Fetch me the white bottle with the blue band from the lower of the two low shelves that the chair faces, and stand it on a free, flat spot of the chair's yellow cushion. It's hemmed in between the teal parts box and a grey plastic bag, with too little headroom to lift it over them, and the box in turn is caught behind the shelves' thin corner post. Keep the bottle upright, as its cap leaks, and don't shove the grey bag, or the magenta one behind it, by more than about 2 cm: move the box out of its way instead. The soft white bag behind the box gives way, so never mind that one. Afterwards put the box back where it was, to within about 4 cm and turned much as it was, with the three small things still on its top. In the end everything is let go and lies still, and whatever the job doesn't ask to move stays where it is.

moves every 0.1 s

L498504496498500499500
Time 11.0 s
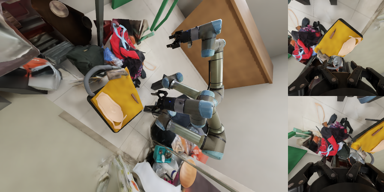C563 R613631382454587516466499406088 L568631264455587517465500406087

L492514485493499497500
L485529468486498494500
L480544449479498490500
L480557430474498484500
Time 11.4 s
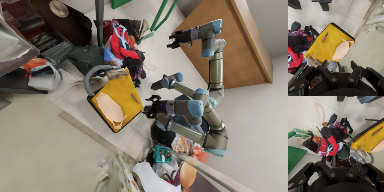C563 R613631382454587516466499406088 L562642251462592499466485407087

L486567412471499477500
L497573397471500471500
L512574386473502465500
L530574379476503459500
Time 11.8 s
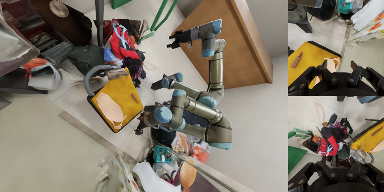C563 R613631382454587516466499406088 L561668213496593464456466417087

L549571378482504454500
L565566383489505450500
L578559393497504449500
L586552405503504450500
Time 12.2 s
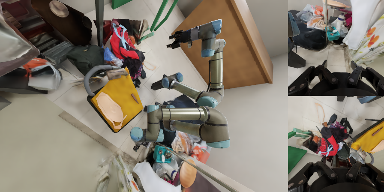C563 R613631382454587516466499406088 L579689176540576450437483424087

L590544420509503453500
L588538435514502457500
L581531450516501463500
L569525463516500470500
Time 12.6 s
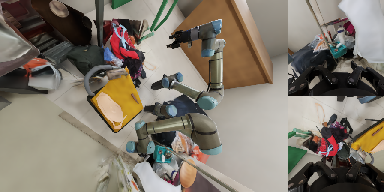C563 R613631382454587516466499406088 L613705147577547457440533428087

L552518475513500478500
L532511486509499487500
L513504494504500495500
L503501498
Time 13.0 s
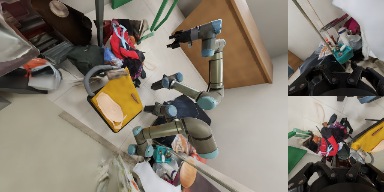C563 R613631382454587516466499406088 L624708142584538462447549431087

hold
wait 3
L502502498502501498500
L508509492506503494500
L517518485513505489500
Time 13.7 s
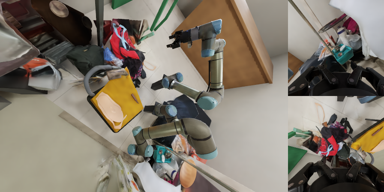C563 R613631382454587516466499406088 L625710140585536461447555435087

L526527479520508485500
L532531477525509483500
L535533477526509482500
L534530480524507483500
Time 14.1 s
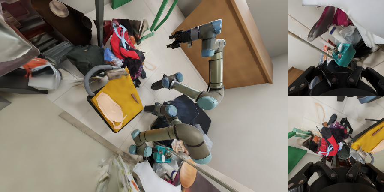C563 R613631382454587516466499406088 L636721131588528461457581460087

L529525485520506486500
L520517491514504491500
L509508496507502496500
L503502499
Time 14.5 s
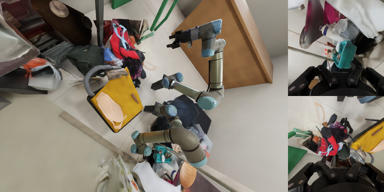C563 R613631382454587516466499406088 L642726128589524461465590475087

hold
hold
hold
L504504499505500502460
L508508497511501505460
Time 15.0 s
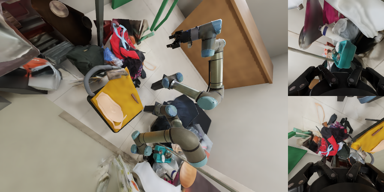C563 R613631382454587516466499406088 L643727128589525461464590476086

L512510496515502507460
L512510496516503508476
L512510496515504507492
L512511496515504507500
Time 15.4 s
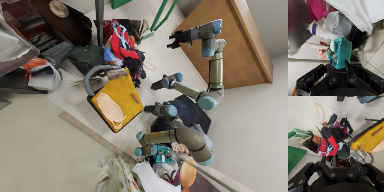C563 R613631382454587516466499406088 L647731126584541465455589498045

L508507498509502505500
L507506498509502505500
L507506498509503505500
L508506497510504505500
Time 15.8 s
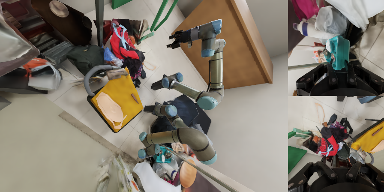C563 R613631382454587516466499406088 L650734125580550468450586511045

L507506498508503504500
L507505498506502504500
L507505498505502503500
L507503498503501502500
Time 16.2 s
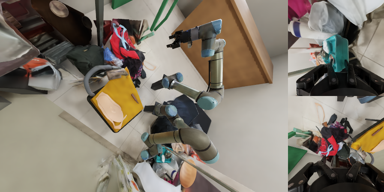C563 R613631382454587516466499406088 L653735124577556469447583519045

L506502498
L507502499501500501500
L506502499
L506501499
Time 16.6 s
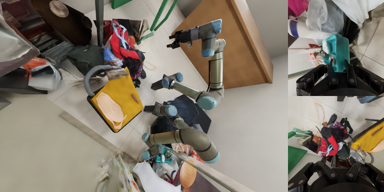C563 R613631382454587516466499406088 L655736123577557470447582520045

L505500498
L504500499
L504500499
L504500499
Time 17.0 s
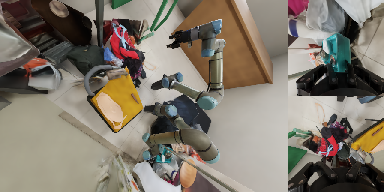C563 R613631382454587516466499406088 L656736123576557470447582520045

L504500499
L503500499
L503500499
L503500499
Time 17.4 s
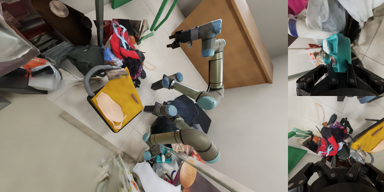C563 R613631382454587516466499406088 L658736123576557470447582520045

L503500500
L503500500
L503500500
L503499499
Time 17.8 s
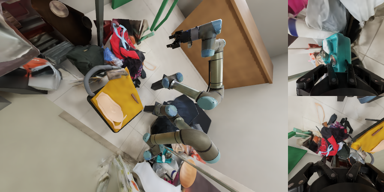C563 R613631382454587516466499406088 L658736122576557470447582520045

L503499499
L503499499
L503500499
L503500499
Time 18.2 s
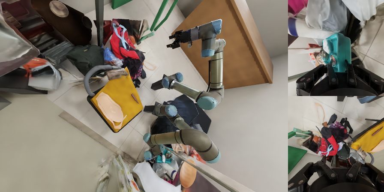C563 R613631382454587516466499406088 L659736122576557470447582520045

L503500499
hold
hold
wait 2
L503500499
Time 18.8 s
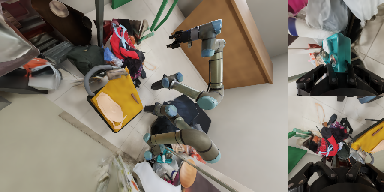C563 R613631382454587516466499406088 L660736122576557470447582520045

L506500498501500500500
L510500497501499500500
L510500497
L511500496500498500500
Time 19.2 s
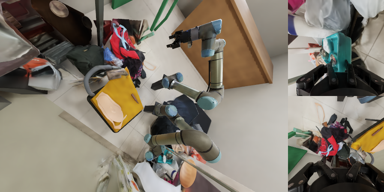C563 R613631382454587516466499406088 L663736121577557471447582521045

L510500496
L513500495500497500500
L513500495
L515500495500496500500
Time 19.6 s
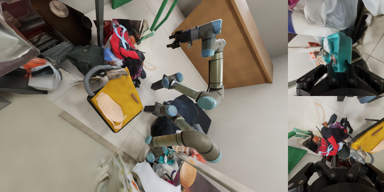C563 R613631382454587516466499406088 L668736119578557474446582519045

L515500496
L516500496500496500500
L515500496
L515500495500497500500
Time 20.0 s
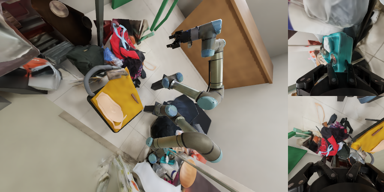C563 R613631382454587516466499406088 L673736118578557477445582517045

L515500495500497500500
L516500495500496500500
L515500495500497500500
L515500495500497500500
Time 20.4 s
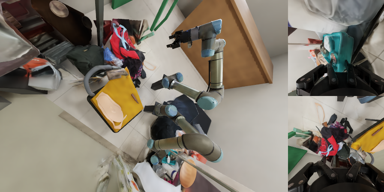C563 R613631382454587516466499406088 L679736116579557480444582515045

L515500495
L515500495500497500500
L515500496500497500500
L515500496500497500500
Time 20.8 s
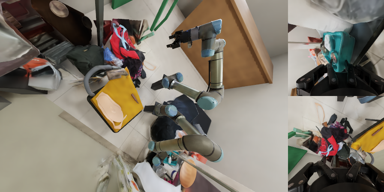C563 R613631382454587516466499406088 L685736114580557483444582513045

L515500496500497500500
L515500495500497500500
L515500494500497500500
L515500495500497500500
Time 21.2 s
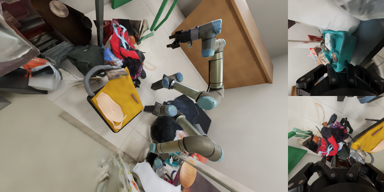C563 R613631382454587516466499406088 L689736113581557485444582511045

L515500495
L515500495500497500500
L515501495500497500500
L515500495500497500500
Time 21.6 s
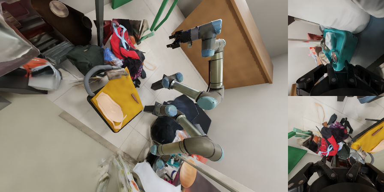C563 R613631382454587516466499406088 L696736111581557489443582508045

L515500496500498500500
L515500495
L515501495500498500500
L515500495
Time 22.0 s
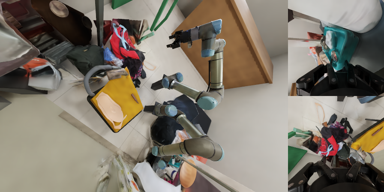C563 R613631382454587516466499406088 L701736109581557490443582507045

L516500495
L515500495
L515500495
L513500495
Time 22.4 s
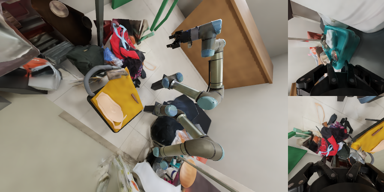C563 R613631382454587516466499406088 L707736108581557491443582507045

L513500496
L503497497
L495494499
L488491498499500500515
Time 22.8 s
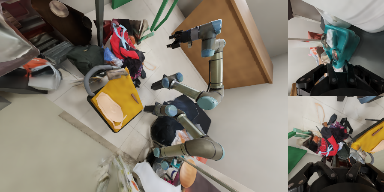C563 R613631382454587516466499406088 L708735107582557491443582507046

L487489497497500500515
L488487495494501499515
L489486494492502499500
L490487494491502499500
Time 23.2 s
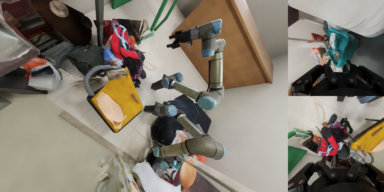C563 R613631382454587516466499406088 L704730106582556486444583502060

L490487494491502499500
L490486494490502499500
L490486493490502499500
L490486493490502500500
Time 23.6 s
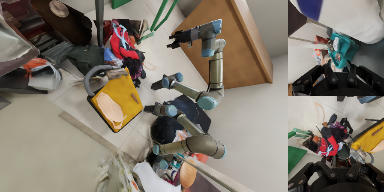C563 R613631382454587516466499406088 L700726104582553477444583493060

L490486493490502500500
L491486494490502500500
L491486494490502500500
L494492496494501500500
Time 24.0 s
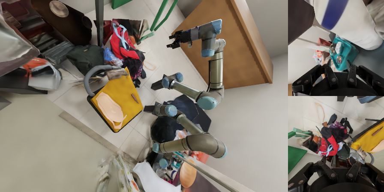C563 R613631382454587516466499406088 L698721102581550469444581485060

L496496498
hold
hold
hold
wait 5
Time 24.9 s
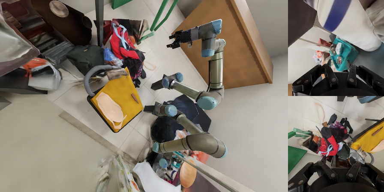C563 R613631382454587516466499406088 L697720102581550469444581484060

L497496498496501500500
L493493496492503500500
L490490495489504499500
L490490496489503499500
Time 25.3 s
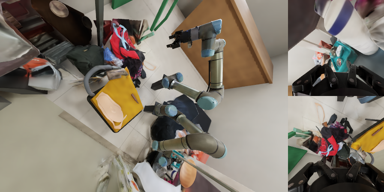C563 R613631382454587516466499406088 L694718100580547461443579478060

L490490496489503500500
L490491496488503500500
L490490496488504500500
L490491496489504500500
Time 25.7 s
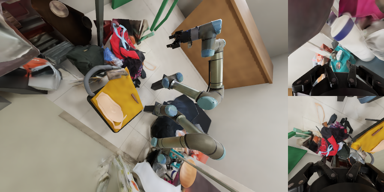C563 R613631382454587516466499406088 L690714098577541451441574468060

L490491496489504501500
L489491496489504501500
L489491496488505502500
L490491496489505502500
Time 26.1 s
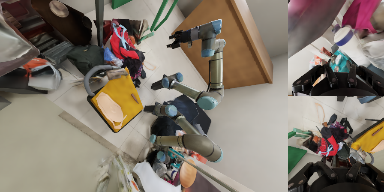C563 R613631382454587516466499406088 L686710097573535441437567461060

L490491496489505502500
L490491496489504502500
L490491496489505503500
L490491495489505504500
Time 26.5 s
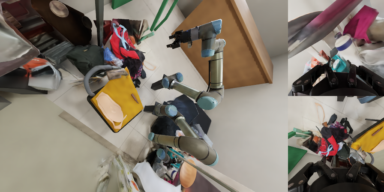C563 R613631382454587516466499406088 L682706095568529433432558456060

L490491495489506504500
L489491495488505504500
L490490495488505504500
L490490495489505505500
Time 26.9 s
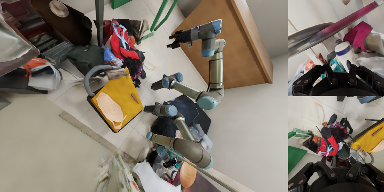C563 R613631382454587516466499406088 L678702093562522424425547453060

L491490495489505506500
L491490495489505506500
L492489494488505506500
L492489494489505506500
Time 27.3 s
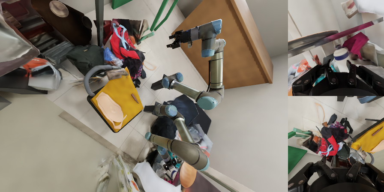C563 R613631382454587516466499406088 L674698091555516418419533452060

L493489493489504507500
L495488494489503507500
L495488494489503507500
L495488494489503507500
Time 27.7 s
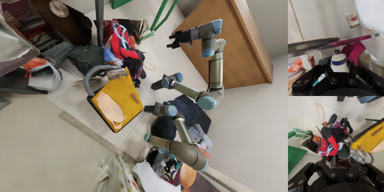C563 R613631382454587516466499406088 L672693089550509414414518452060

L497493496493502504500
L500498498497501502500
L501502500
L501502500
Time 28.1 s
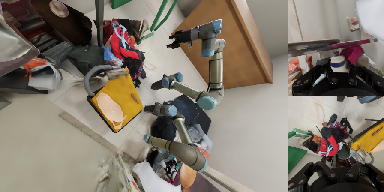C563 R613631382454587516466499406088 L671691088548507413413513453060

hold
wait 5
L504499497497500500500
L507498493495499500500
L509498489492499500500
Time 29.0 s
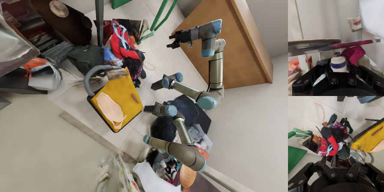C563 R613631382454587516466499406088 L673691087549503413413511452060

L509498488492500500500
L509498488492500500500
L509497488492500500500
L509497488492500500500
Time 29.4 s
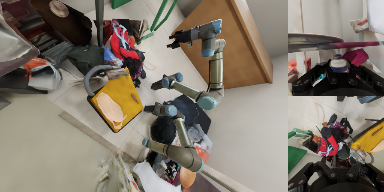C563 R613631382454587516466499406088 L676691083549496413413507451060

L510497488492500500500
L509498489494500500500
L508498489495500500500
L505498492497501500500
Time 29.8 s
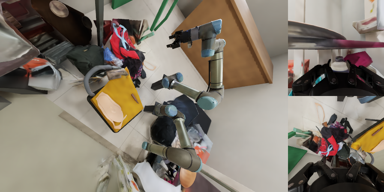C563 R613631382454587516466499406088 L680690078549488414413502450060

L504498492497500500500
L504498493
L505499492498500501500
L503499495
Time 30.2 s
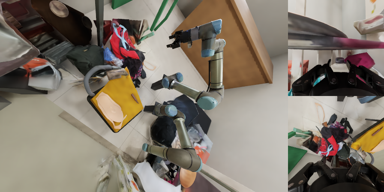C563 R613631382454587516466499406088 L681689076549487414413501450060

L502499494
L502499494
L503498493
L503499494
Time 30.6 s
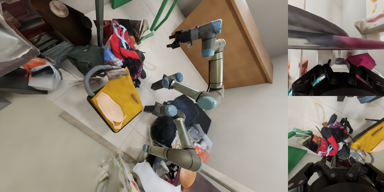C563 R613631382454587516466499406088 L682689074549486414413500450060

L502499495
L502499496
L501499496
L502499496
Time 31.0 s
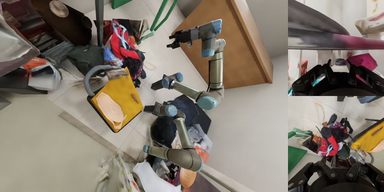C563 R613631382454587516466499406088 L683689073549486414413500450060

L501499496
L501500497
L500500498500500500460
L500500499500500500460
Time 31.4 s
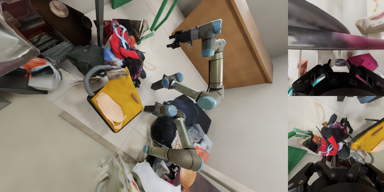C563 R613631382454587516466499406088 L683689072549486414413500450051

L499499499500500500460
L499499499500500500460
L499499499500500500463
L500499500500500500463
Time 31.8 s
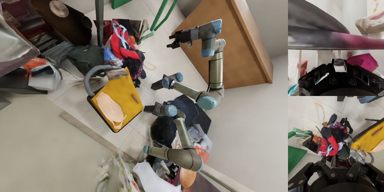C563 R613631382454587516466499406088 L683689072549487414413501450037

L500499500500500500463
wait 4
L500497500
L500495500
L500492500
L500492500
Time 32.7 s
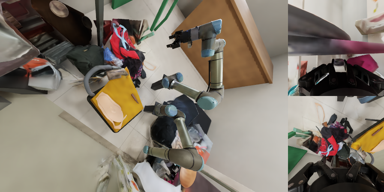C563 R613631382454587516466499406088 L683687072549487414413501450037

L500495500
hold
hold
hold
L499500506
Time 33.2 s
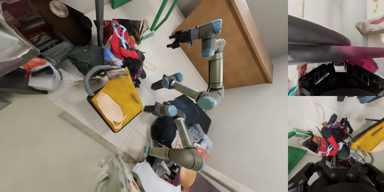C563 R613631382454587516466499406088 L683686072549487414413501450036

L497500512499501500490
L496500516
L496499516
L496499516
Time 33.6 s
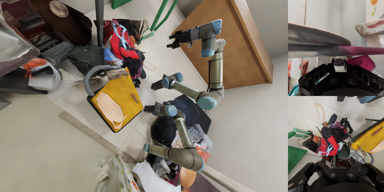C563 R613631382454587516466499406088 L682686077548486414413500451036

L497499514
L496499513500501500490
L495499514
L493499515
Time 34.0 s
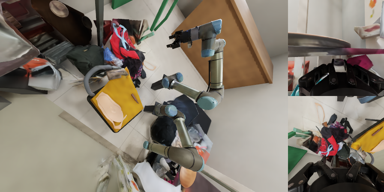C563 R613631382454587516466499406088 L681686083548486413412500452036

L492500515
L491500514
L491500514
L491499513500501500490
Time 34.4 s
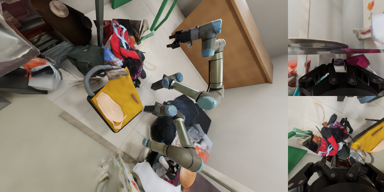C563 R613631382454587516466499406088 L678686088548486413412500452036

L491499513
L489499512500502500490
L488499512
L488499511500502500490
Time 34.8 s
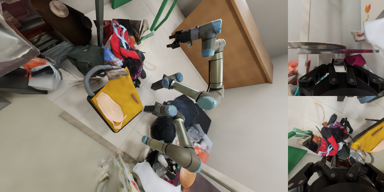C563 R613631382454587516466499406088 L674686092546486412411500454036

L488499511
L488500511500502500490
L488500512
L488499511500502500490
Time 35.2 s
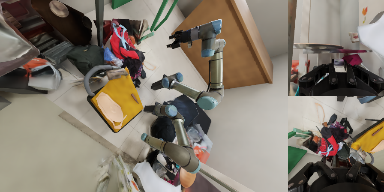C563 R613631382454587516466499406088 L670685097544486411411500455036

L488499511
L488498510500502500490
L487497510
L487495509500502500490
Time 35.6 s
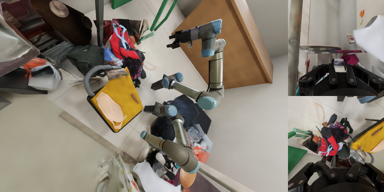C563 R613631382454587516466499406088 L666685100542486411410500457036

L487494509
L487494509
L487494509
L486494509500501500490
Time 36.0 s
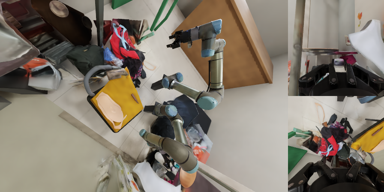C563 R613631382454587516466499406088 L662683103542486410409500458036

L487494508
L487494507500503500490
L487494507500504500490
L486494507500505500490
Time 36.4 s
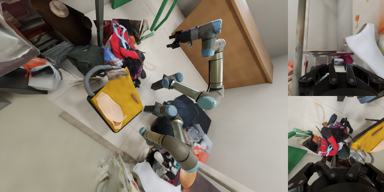C563 R613631382454587516466499406088 L657680107538486409408500461036

L485494507499505500490
L485494506500505500490
L485494507500505500490
L485493506500504500490
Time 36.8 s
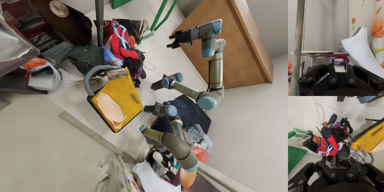C563 R613631382454587516466499406088 L652678109533486407406500467036

L486494507500504500490
L487494506500504500490
L486494507500505500490
L485494506500505500490
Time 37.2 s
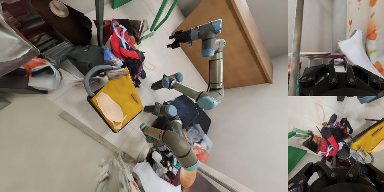C563 R613631382454587516466499406088 L647676112528486405404500472036

L485493507500506500490
L485494506500505500490
L486494506500505500490
L485494506500505500490
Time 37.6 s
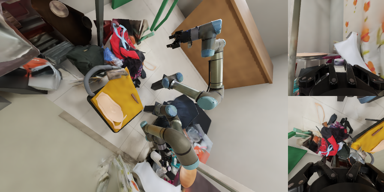C563 R613631382454587516466499406088 L642674115522486403403500478036

L486494507500505500490
L484493507500506500490
L485494506500505500490
L485494506500506500490
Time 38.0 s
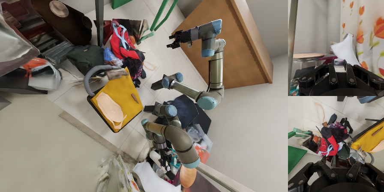C563 R613631382454587516466499406088 L637672117516486402401500484036

L485494506500505500490
L485494507500506499490
L486494506500505500490
L486494506500505500490
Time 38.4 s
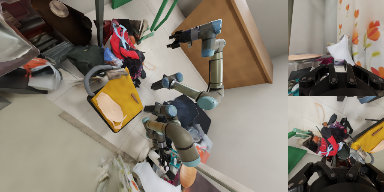C563 R613631382454587516466499406088 L632670120509486401400500491036

L485494506500505500490
L484494507500506500490
L485494507500506500490
L485494506500506500490
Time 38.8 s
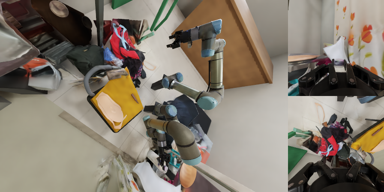C563 R613631382454587516466499406088 L627667122503486401400500497036

L485495506500505499490
L485495506500506500490
L485494506500506500490
L485494506500506500490
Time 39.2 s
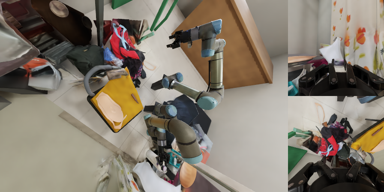C563 R613631382454587516466499406088 L622666124496486401400500504036

L484494506500505500490
L484495507500506500490
L484495506500506500490
L485495506500506500490
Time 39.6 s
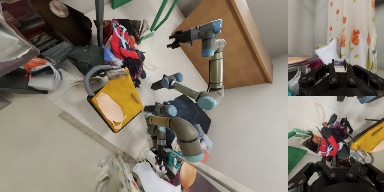C563 R613631382454587516466499406088 L616664127489486402401500511036

L485495506500506500490
L485495506500506500490
L484495506500506500490
L484494506500506500490
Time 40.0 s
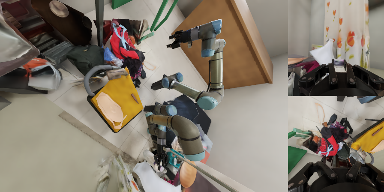C563 R613631382454587516466499406088 L611662129482486403402500518036

L485495507500506500490
L485495506500506500490
L484496506500506500490
L484495506500506500490
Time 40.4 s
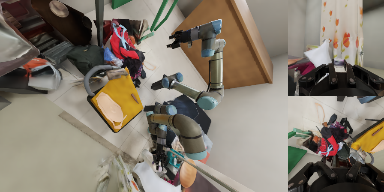C563 R613631382454587516466499406088 L606660132475486404403500525036

L484495506500506500490
L485495506500506500490
L485495507500507500490
L485495507500507500490
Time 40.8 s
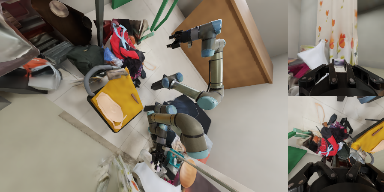C563 R613631382454587516466499406088 L601658134467486406406500533036

L485495507500507500490
L485496507500506500490
L485496508500506500490
L484495508500506500490
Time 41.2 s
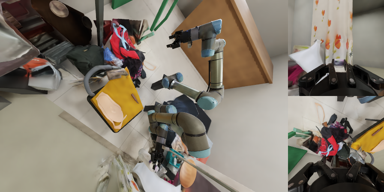C563 R613631382454587516466499406088 L595657137460486409408500540036

L485495507500506500490
L485495508500507500490
L486496508500507500490
L485496509500507500490
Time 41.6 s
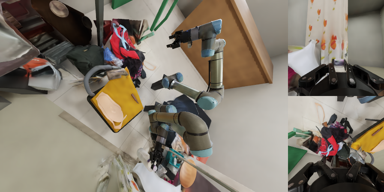C563 R613631382454587516466499406088 L590655140453486413412500548036

L486496508500506500490
L486495509500506500490
L486495509500506500490
L485496510500507500490
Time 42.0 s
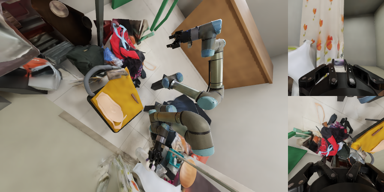C563 R613631382454587516466499406088 L585653143447486417416500554036

L486496510500507500490
L486496510500507500490
L487495509500506500490
L486496509500506500490
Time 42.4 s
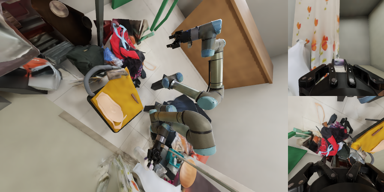C563 R613631382454587516466499406088 L581652147440486421421500561036

L487495510500506500490
L486496511500506501490
L487495511500506501490
L487496511500507500490
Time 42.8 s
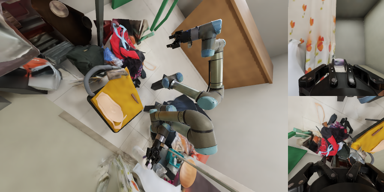C563 R613631382454587516466499406088 L576650151434486426425500566036

L487496511500507500490
L487496511500507500490
L488496511500506500490
L487495511500506500490
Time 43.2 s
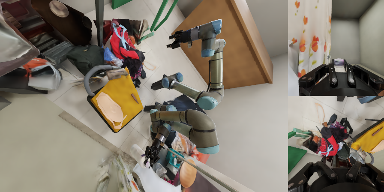C563 R613631382454587516466499406088 L572649155428486432431500572036

L488496511500506500490
L488496511500507500490
L488496512500507501490
L488495511500506501490
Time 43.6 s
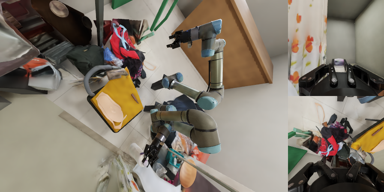C563 R613631382454587516466499406088 L568648159423486438437500578036

L488496511500506501490
L488496512500507500490
L488496513500507500490
L489495513500506500490
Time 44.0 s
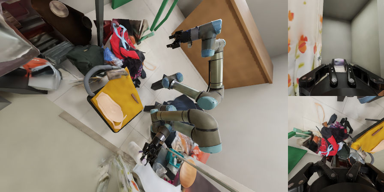C563 R613631382454587516466499406088 L564646164418486444444500583036

L489496512500506500490
L489496513500507500490
L489497513500507501490
L490496514500507501490
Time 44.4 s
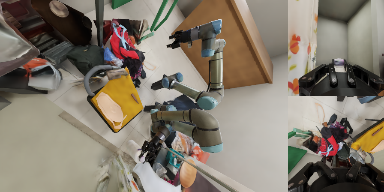C563 R613631382454587516466499406088 L560645168414486451451500587036

L490497513500506501490
L490497514500507500490
L490497514500507500490
L491497515500507500490
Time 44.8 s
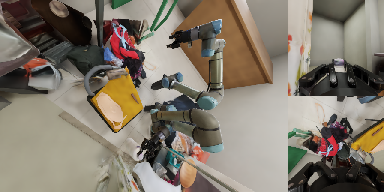C563 R613631382454587516466499406088 L557644174410486459458500591036

L491497514500506500490
L491497515500506500490
L491498515500507500490
L492498516500507501490
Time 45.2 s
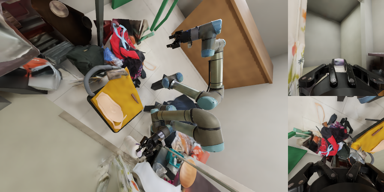C563 R613631382454587516466499406088 L554644179407486466466500594036

L492498515500507501490
L492498515500506501490
L492498515500507500490
L493499516500507500490
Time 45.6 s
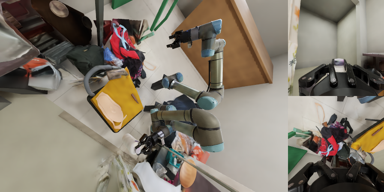C563 R613631382454587516466499406088 L552643185404486474474500596036

L493499515500507500490
L494499515500506500490
L494499516500506500490
L494499517500506500490
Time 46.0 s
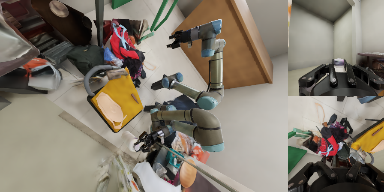C563 R613631382454587516466499406088 L550643190403486482481500598036

L494499517500507500490
L494499516500507500490
L495499516500507500490
L495499516500506501490
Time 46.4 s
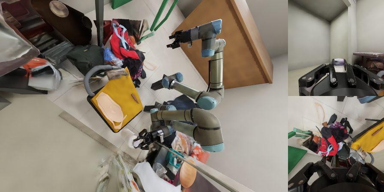C563 R613631382454587516466499406088 L548643196401486490490500599036

L495499516500506501490
L495499517500506501490
L496500517500507500490
L496500518501507500490
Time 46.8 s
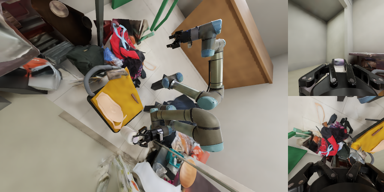C563 R613631382454587516466499406088 L547643202401486498498500600036

L496500517501507500490
L496500516500507500490
L496500516500507500490
L497500516500506500490
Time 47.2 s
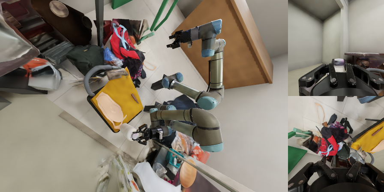C563 R613631382454587516466499406088 L546643208401486506506500600036

L498500516500506500490
L498500517500506500490
L499500517500507500490
L499500517500507500490
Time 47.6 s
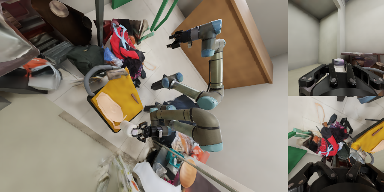C563 R613631382454587516466499406088 L546643214402486514514500599036

L500500517500507500490
L499500517500506500490
L499500517500506500490
L500500517500506500490
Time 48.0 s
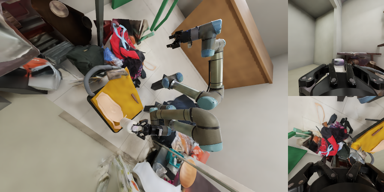C563 R613631382454587516466499406088 L546643221403486522522500598036

L501500516500506500490
L501500517500507500490
L502500517500507500490
L502500517500507500490
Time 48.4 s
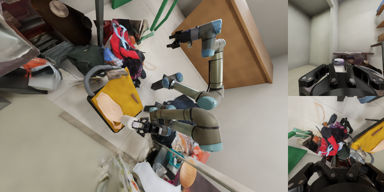C563 R613631382454587516466499406088 L547643227406486530530500595036

L502501516500506500490
L503501517500506500490
L503501517500506501490
L503501517501506500490
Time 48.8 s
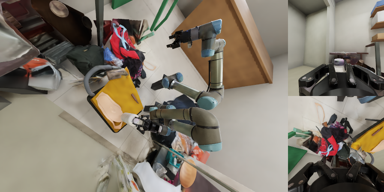C563 R613631382454587516466499406088 L549643232408486537537500593036

L503501516501506500490
L503500517500506500490
L504501517500506500490
L504501517500506500490
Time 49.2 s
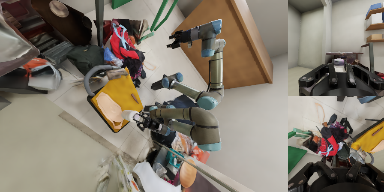C563 R613631382454587516466499406088 L550643238411486543543500590036

L504501516500506500490
L504501516500506500490
L504501517500506500490
L504501517500506500490
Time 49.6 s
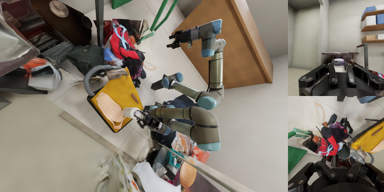C563 R613631382454587516466499406088 L552644244414486550550500586036

L504501517500506500490
L504502517500506500490
L504501516500506500490
L503501516500506500490
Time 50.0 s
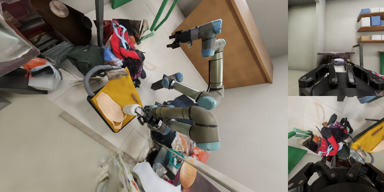C563 R613631382454587516466499406088 L554644250418486556557500582036

L503501515500506500490
L503501515500506500490
L503501513500505500490
L502500511500504500490
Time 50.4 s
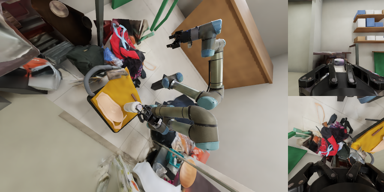C563 R613631382454587516466499406088 L555644255422486562562500578036

L501500507
L501500507500503500490
L501501507
L501501508500503500490
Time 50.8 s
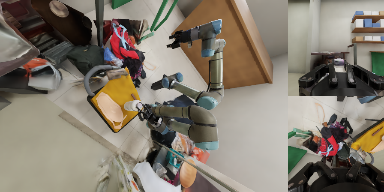C563 R613631382454587516466499406088 L556644258424486564565500576036

L501502507500503500490
L501501505
L501502504
L500503503
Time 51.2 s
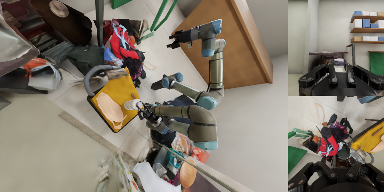C563 R613631382454587516466499406088 L556645259426486566567500575036

L500505503500501500490
L500505502
L500504502
L500503502
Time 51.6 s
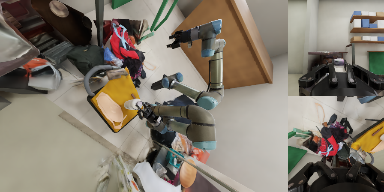C563 R613631382454587516466499406088 L557646260427486567567500574036

L500504502500501500490
L500503501
L500502501
L499502500
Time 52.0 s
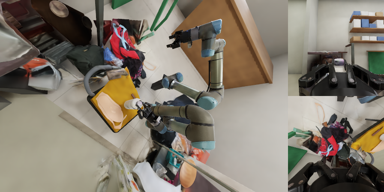C563 R613631382454587516466499406088 L557647261427486567568500573036

L499503500
L499504500
L500503500
L500503500
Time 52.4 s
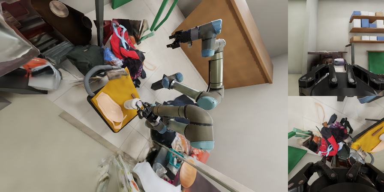C563 R613631382454587516466499406088 L557648261427486567568500573036

L500503500
L500503500
L500504500
L499504499
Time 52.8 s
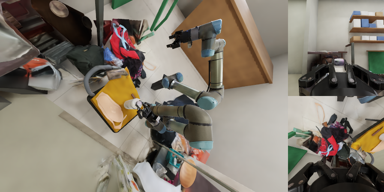C563 R613631382454587516466499406088 L557649261427486567568500573036

L499503500
hold
hold
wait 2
L500503499
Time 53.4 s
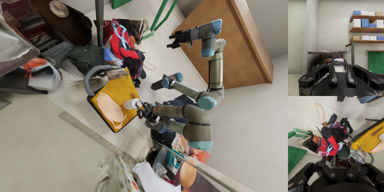C563 R613631382454587516466499406088 L557649261427486567568500573036

L500506499
L500508499
L500508500
L500508500
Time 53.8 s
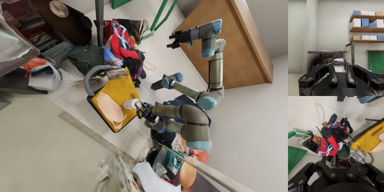C563 R613631382454587516466499406088 L557652261427486567568500573036

L500508500
L501505500501499499525
L501502500501499499525
L500500500500500499525
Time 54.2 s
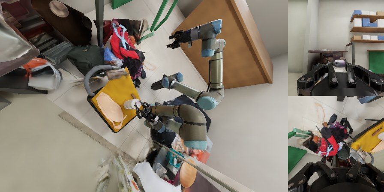C563 R613631382454587516466499406088 L557653261427486566567499574049

L500500500500500500518
L500500500500500500505
hold
L501496499
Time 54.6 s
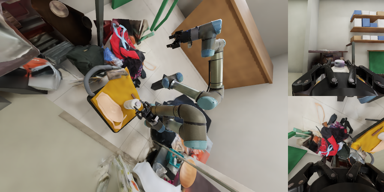C563 R613631382454587516466499406088 L557653261427486566567499574060

L503491497
L504486496
L504486496
L504485496500500500485
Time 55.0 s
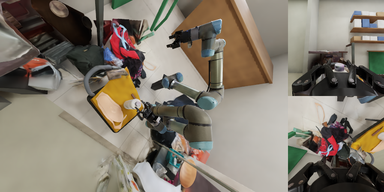C563 R613631382454587516466499406088 L558649259427486567567499574060

L505485495500500500485
L504485493500500500485
L503485492
L502486491
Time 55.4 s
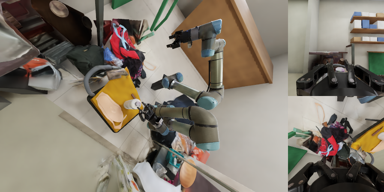C563 R613631382454587516466499406088 L559644257427486567567499574045

L503487492
L502492495
L501496498
hold
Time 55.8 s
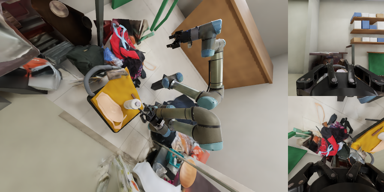C563 R613631382454587516466499406088 L560641255427486567567499574045

hold
L497500496
L491502487500495498500
L481505473500489495500
L473510457501482492500
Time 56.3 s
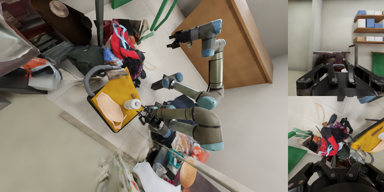C563 R613631382454587516466499406088 L555642249421489560561497579045

L468515440501478490500
L467520424500473488500
L471527410499469486500
L479533397498466483500
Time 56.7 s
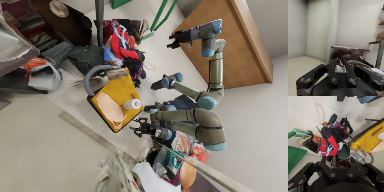C563 R613631382454587516466499406088 L543651222405504530529490595045

L491540386498463481500
L506545378496461479500
L525549375495460477500
L544551376494460474500
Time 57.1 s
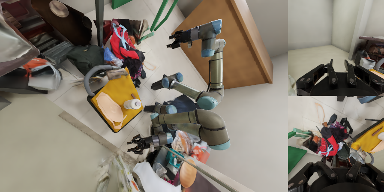C563 R613631382454587516466499406088 L545667178407531481479495598045

L564549381494461473500
L580546390493462472500
L594540402493464471500
L603534416494466470500
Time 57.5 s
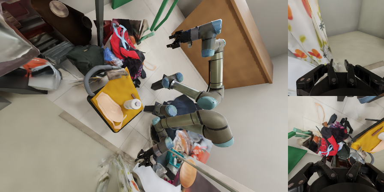C563 R613631382454587516466499406088 L573684138442555440438519576045

L609526431495469470500
L608518445496473471500
L603510459496476472500
L593504470497479475500
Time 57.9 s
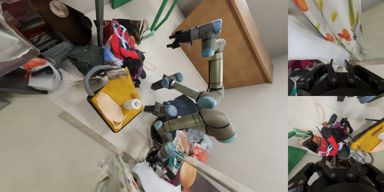C563 R613631382454587516466499406088 L611691117488563423429548551045

L581499480497483478500
L566497486498487482500
L549496492499490486500
L530497496500494492500
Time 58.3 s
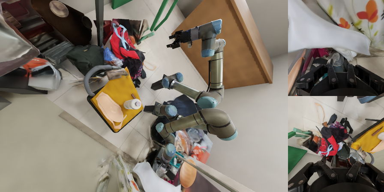C563 R613631382454587516466499406088 L633690111514561422434564538045

L512498498500497497500
L503499499
hold
hold
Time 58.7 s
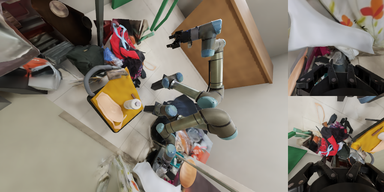C563 R613631382454587516466499406088 L635690111516561422434565537045

hold
L504504497501498499500
L519514488505493497500
L541530478511485495500
L564545472516478493500
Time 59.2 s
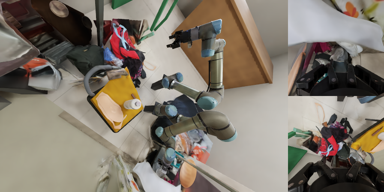C563 R613631382454587516466499406088 L644696106528566430433565535045

L581556473519473492500
L594562479521470492500
L599562489521469493500
L594557500520472495500
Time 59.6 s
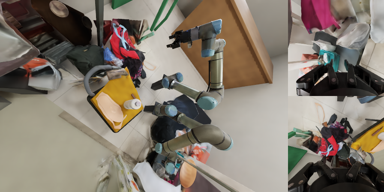C563 R613631382454587516466499406088 L677717098555575463428565525045

L577546507516477497500
L550530508511485498500
L523514504505493499500
L506505501
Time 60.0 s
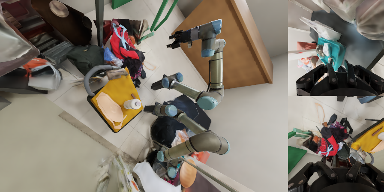C563 R613631382454587516466499406088 L694727099562577483426564521045

hold
hold
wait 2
L503504500500502500500
L506508499500505501500
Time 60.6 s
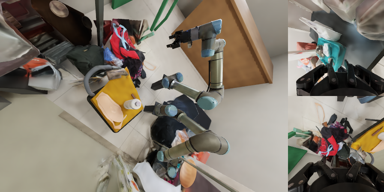C563 R613631382454587516466499406088 L694728099562577482426564522045

L509511499500507501500
L509512498501507501500
L508512498501507500500
L508512499501507500500
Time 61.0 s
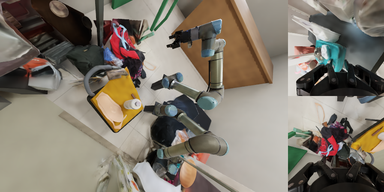C563 R613631382454587516466499406088 L697732097559577477428563528045

L508513499500506500500
L508513499500504501500
L507514498
L506513499
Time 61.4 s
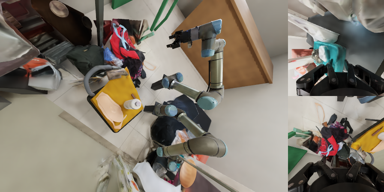C563 R613631382454587516466499406088 L700736097557578474429563532045

L506514498
L505513498
L504511498
L503508498
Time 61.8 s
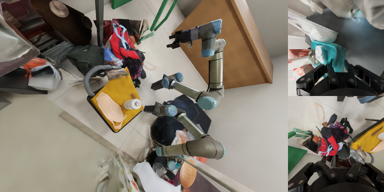C563 R613631382454587516466499406088 L701741096557578474429563532045

L498504499501500501500
L494501501501500502500
L488498503502500504500
L485496502502500505500
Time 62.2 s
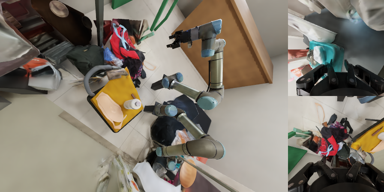C563 R613631382454587516466499406088 L699741096555580476427560533045

L484496503502499506500
L484496502502499506500
L484496503502499505500
L483497503502500505500
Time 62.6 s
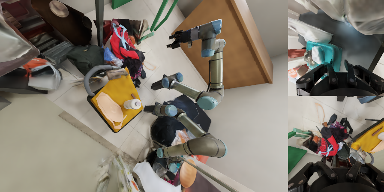C563 R613631382454587516466499406088 L694741098550584479423554534045

L483497503501500505500
L483497503501500505500
L483497503502499504500
L483498503502499504500
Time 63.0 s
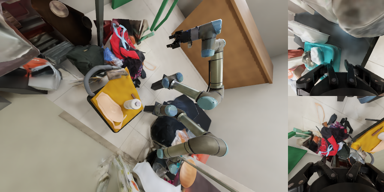C563 R613631382454587516466499406088 L688740099545587481420549535045

L483498502501499504500
L484498503501500504500
L489498502
L490498503501500502500
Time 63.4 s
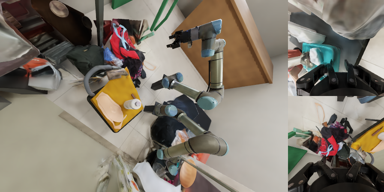C563 R613631382454587516466499406088 L683740100542589483418545535045

L490498502500500502500
L488498502
L490499502501500502500
L490499502501499502500
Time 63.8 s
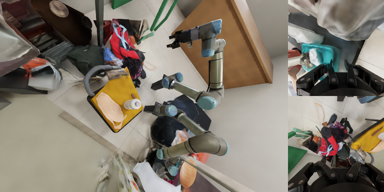C563 R613631382454587516466499406088 L680739101540590484417543535045

L490499502501499503500
L492498501
L493498501
L493498501500500501500
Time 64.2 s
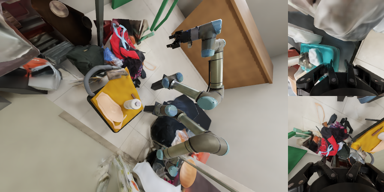C563 R613631382454587516466499406088 L678739102538591485416541535045

L492498501
L493499502501500502500
L494499501
L498497500501500501460
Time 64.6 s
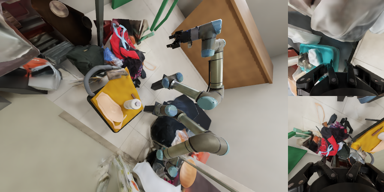C563 R613631382454587516466499406088 L675739102536592485415539535045

L502494499500500500460
L502494499500500500460
L501497500500500500472
L499498500500500500488
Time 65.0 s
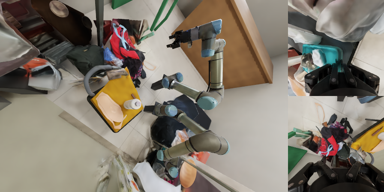C563 R613631382454587516466499406088 L676737102536592485415539535010

L500495500500500500489
L500493500500500500489
L499492500500500500489
L500494499
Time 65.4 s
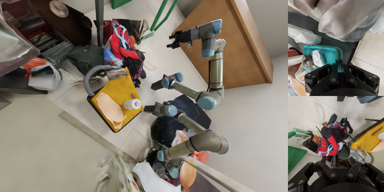C563 R613631382454587516466499406088 L676736102537592486415539535010

L500496499
L500497499
L500498499
L500498499
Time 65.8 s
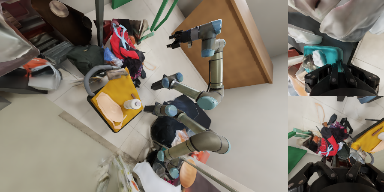C563 R613631382454587516466499406088 L676735102536592486415539535010

hold
hold
L495499501499499500490
L491499502499498500490
L487499504499496501490
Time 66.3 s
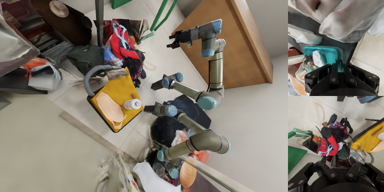C563 R613631382454587516466499406088 L674735102537592485414539533010

L487500504500496500490
L485500504500496500490
L484500503500496500490
L485500504500496501490
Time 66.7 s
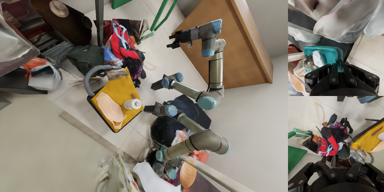C563 R613631382454587516466499406088 L669735104537592487413539529010

L485499504500496501490
L485500504
L485500504
L485500504500499500490
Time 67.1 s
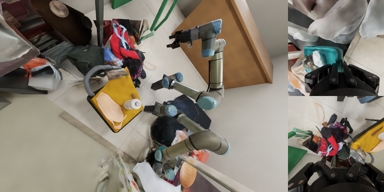C563 R613631382454587516466499406088 L664735105537592488412539526010

L485500505
L485501506
L485500505
L486501506
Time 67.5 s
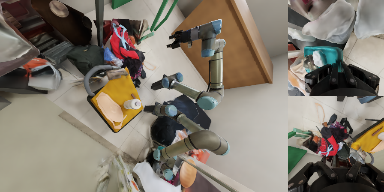C563 R613631382454587516466499406088 L659734107537592489412539526010

L486501505500499500490
L487502506
L488502505
L490502505
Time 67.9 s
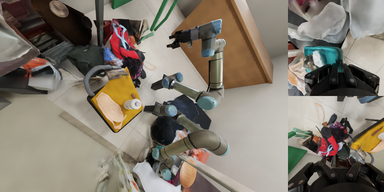C563 R613631382454587516466499406088 L655735109537592489411539525010

L492503505
L495502504500500500523
L498501502500500500523
L499501501500500500523
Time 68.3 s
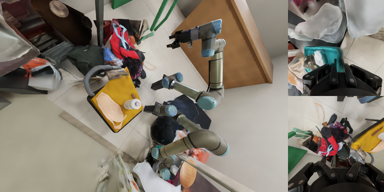C563 R613631382454587516466499406088 L653735109537592488411539525026

L500502501501500500513
L500502501
hold
L500497503
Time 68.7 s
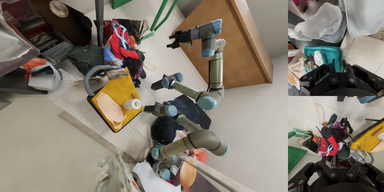C563 R613631382454587516466499406088 L653735109537592489411539525032

L499491504
L498487506500500499540
L497486506499500499540
L497489509498500497540
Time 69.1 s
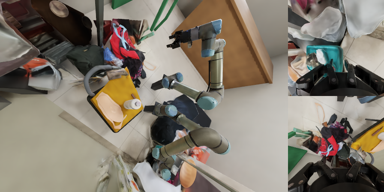C563 R613631382454587516466499406088 L652731111538592488412540524053

L497491511498500495540
L498495508499500495527
L498496507499500496514
L498496508498499496500
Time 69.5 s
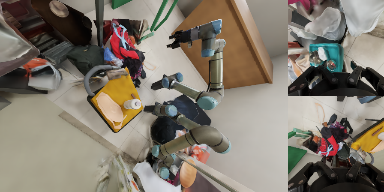C563 R613631382454587516466499406088 L652729114543589487414545523086

L497496509497500495500
L498496508498500495500
L499497508498500496500
L498496508498500496500
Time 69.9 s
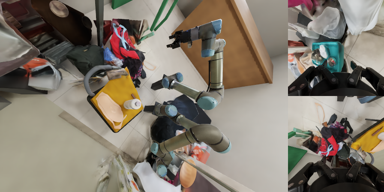C563 R613631382454587516466499406088 L651728117548586484416550522086

L499497507498500496500
L498497506499500497500
L499498505499500497500
L499497505
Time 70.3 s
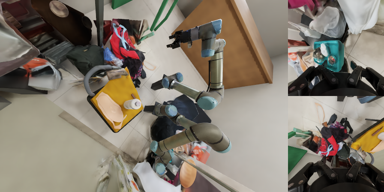C563 R613631382454587516466499406088 L650727119552584482419554521086

L499498504499500497500
L499498505
L499498504499500498500
L500499504
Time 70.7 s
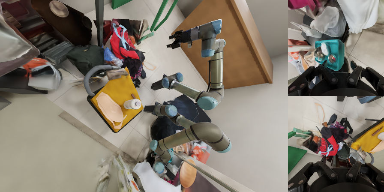C563 R613631382454587516466499406088 L650726121553582481420556520086

L500498503499500498500
L500499503
L499498503499500498500
L499499503
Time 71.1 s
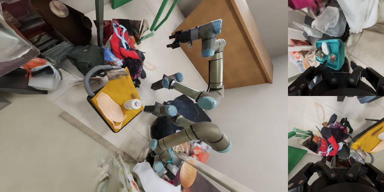C563 R613631382454587516466499406088 L650726122555581481421558519086

L499499503499500498500
L500499502
L500498502
L500499503499500499500
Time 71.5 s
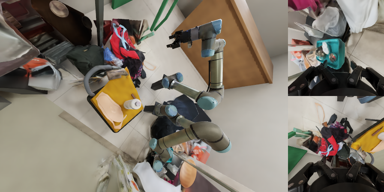C563 R613631382454587516466499406088 L650725122556580480422559519086

L499498503
L499499503499500498500
L500498502
hold
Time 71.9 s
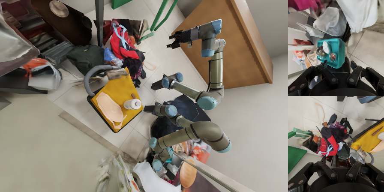C563 R613631382454587516466499406088 L650725123557579479423561518086

hold
hold
hold
hold
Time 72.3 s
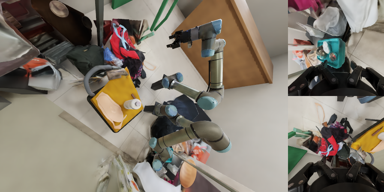C563 R613631382454587516466499406088 L650725123558579479423561518086

hold
hold
hold
hold
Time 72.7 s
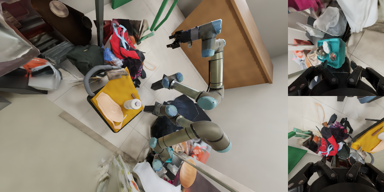C563 R613631382454587516466499406088 L650725123558579479423561518086

hold
hold
hold
hold
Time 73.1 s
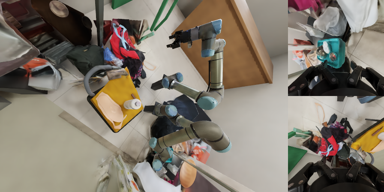C563 R613631382454587516466499406088 L650725123558579479423561518086

done
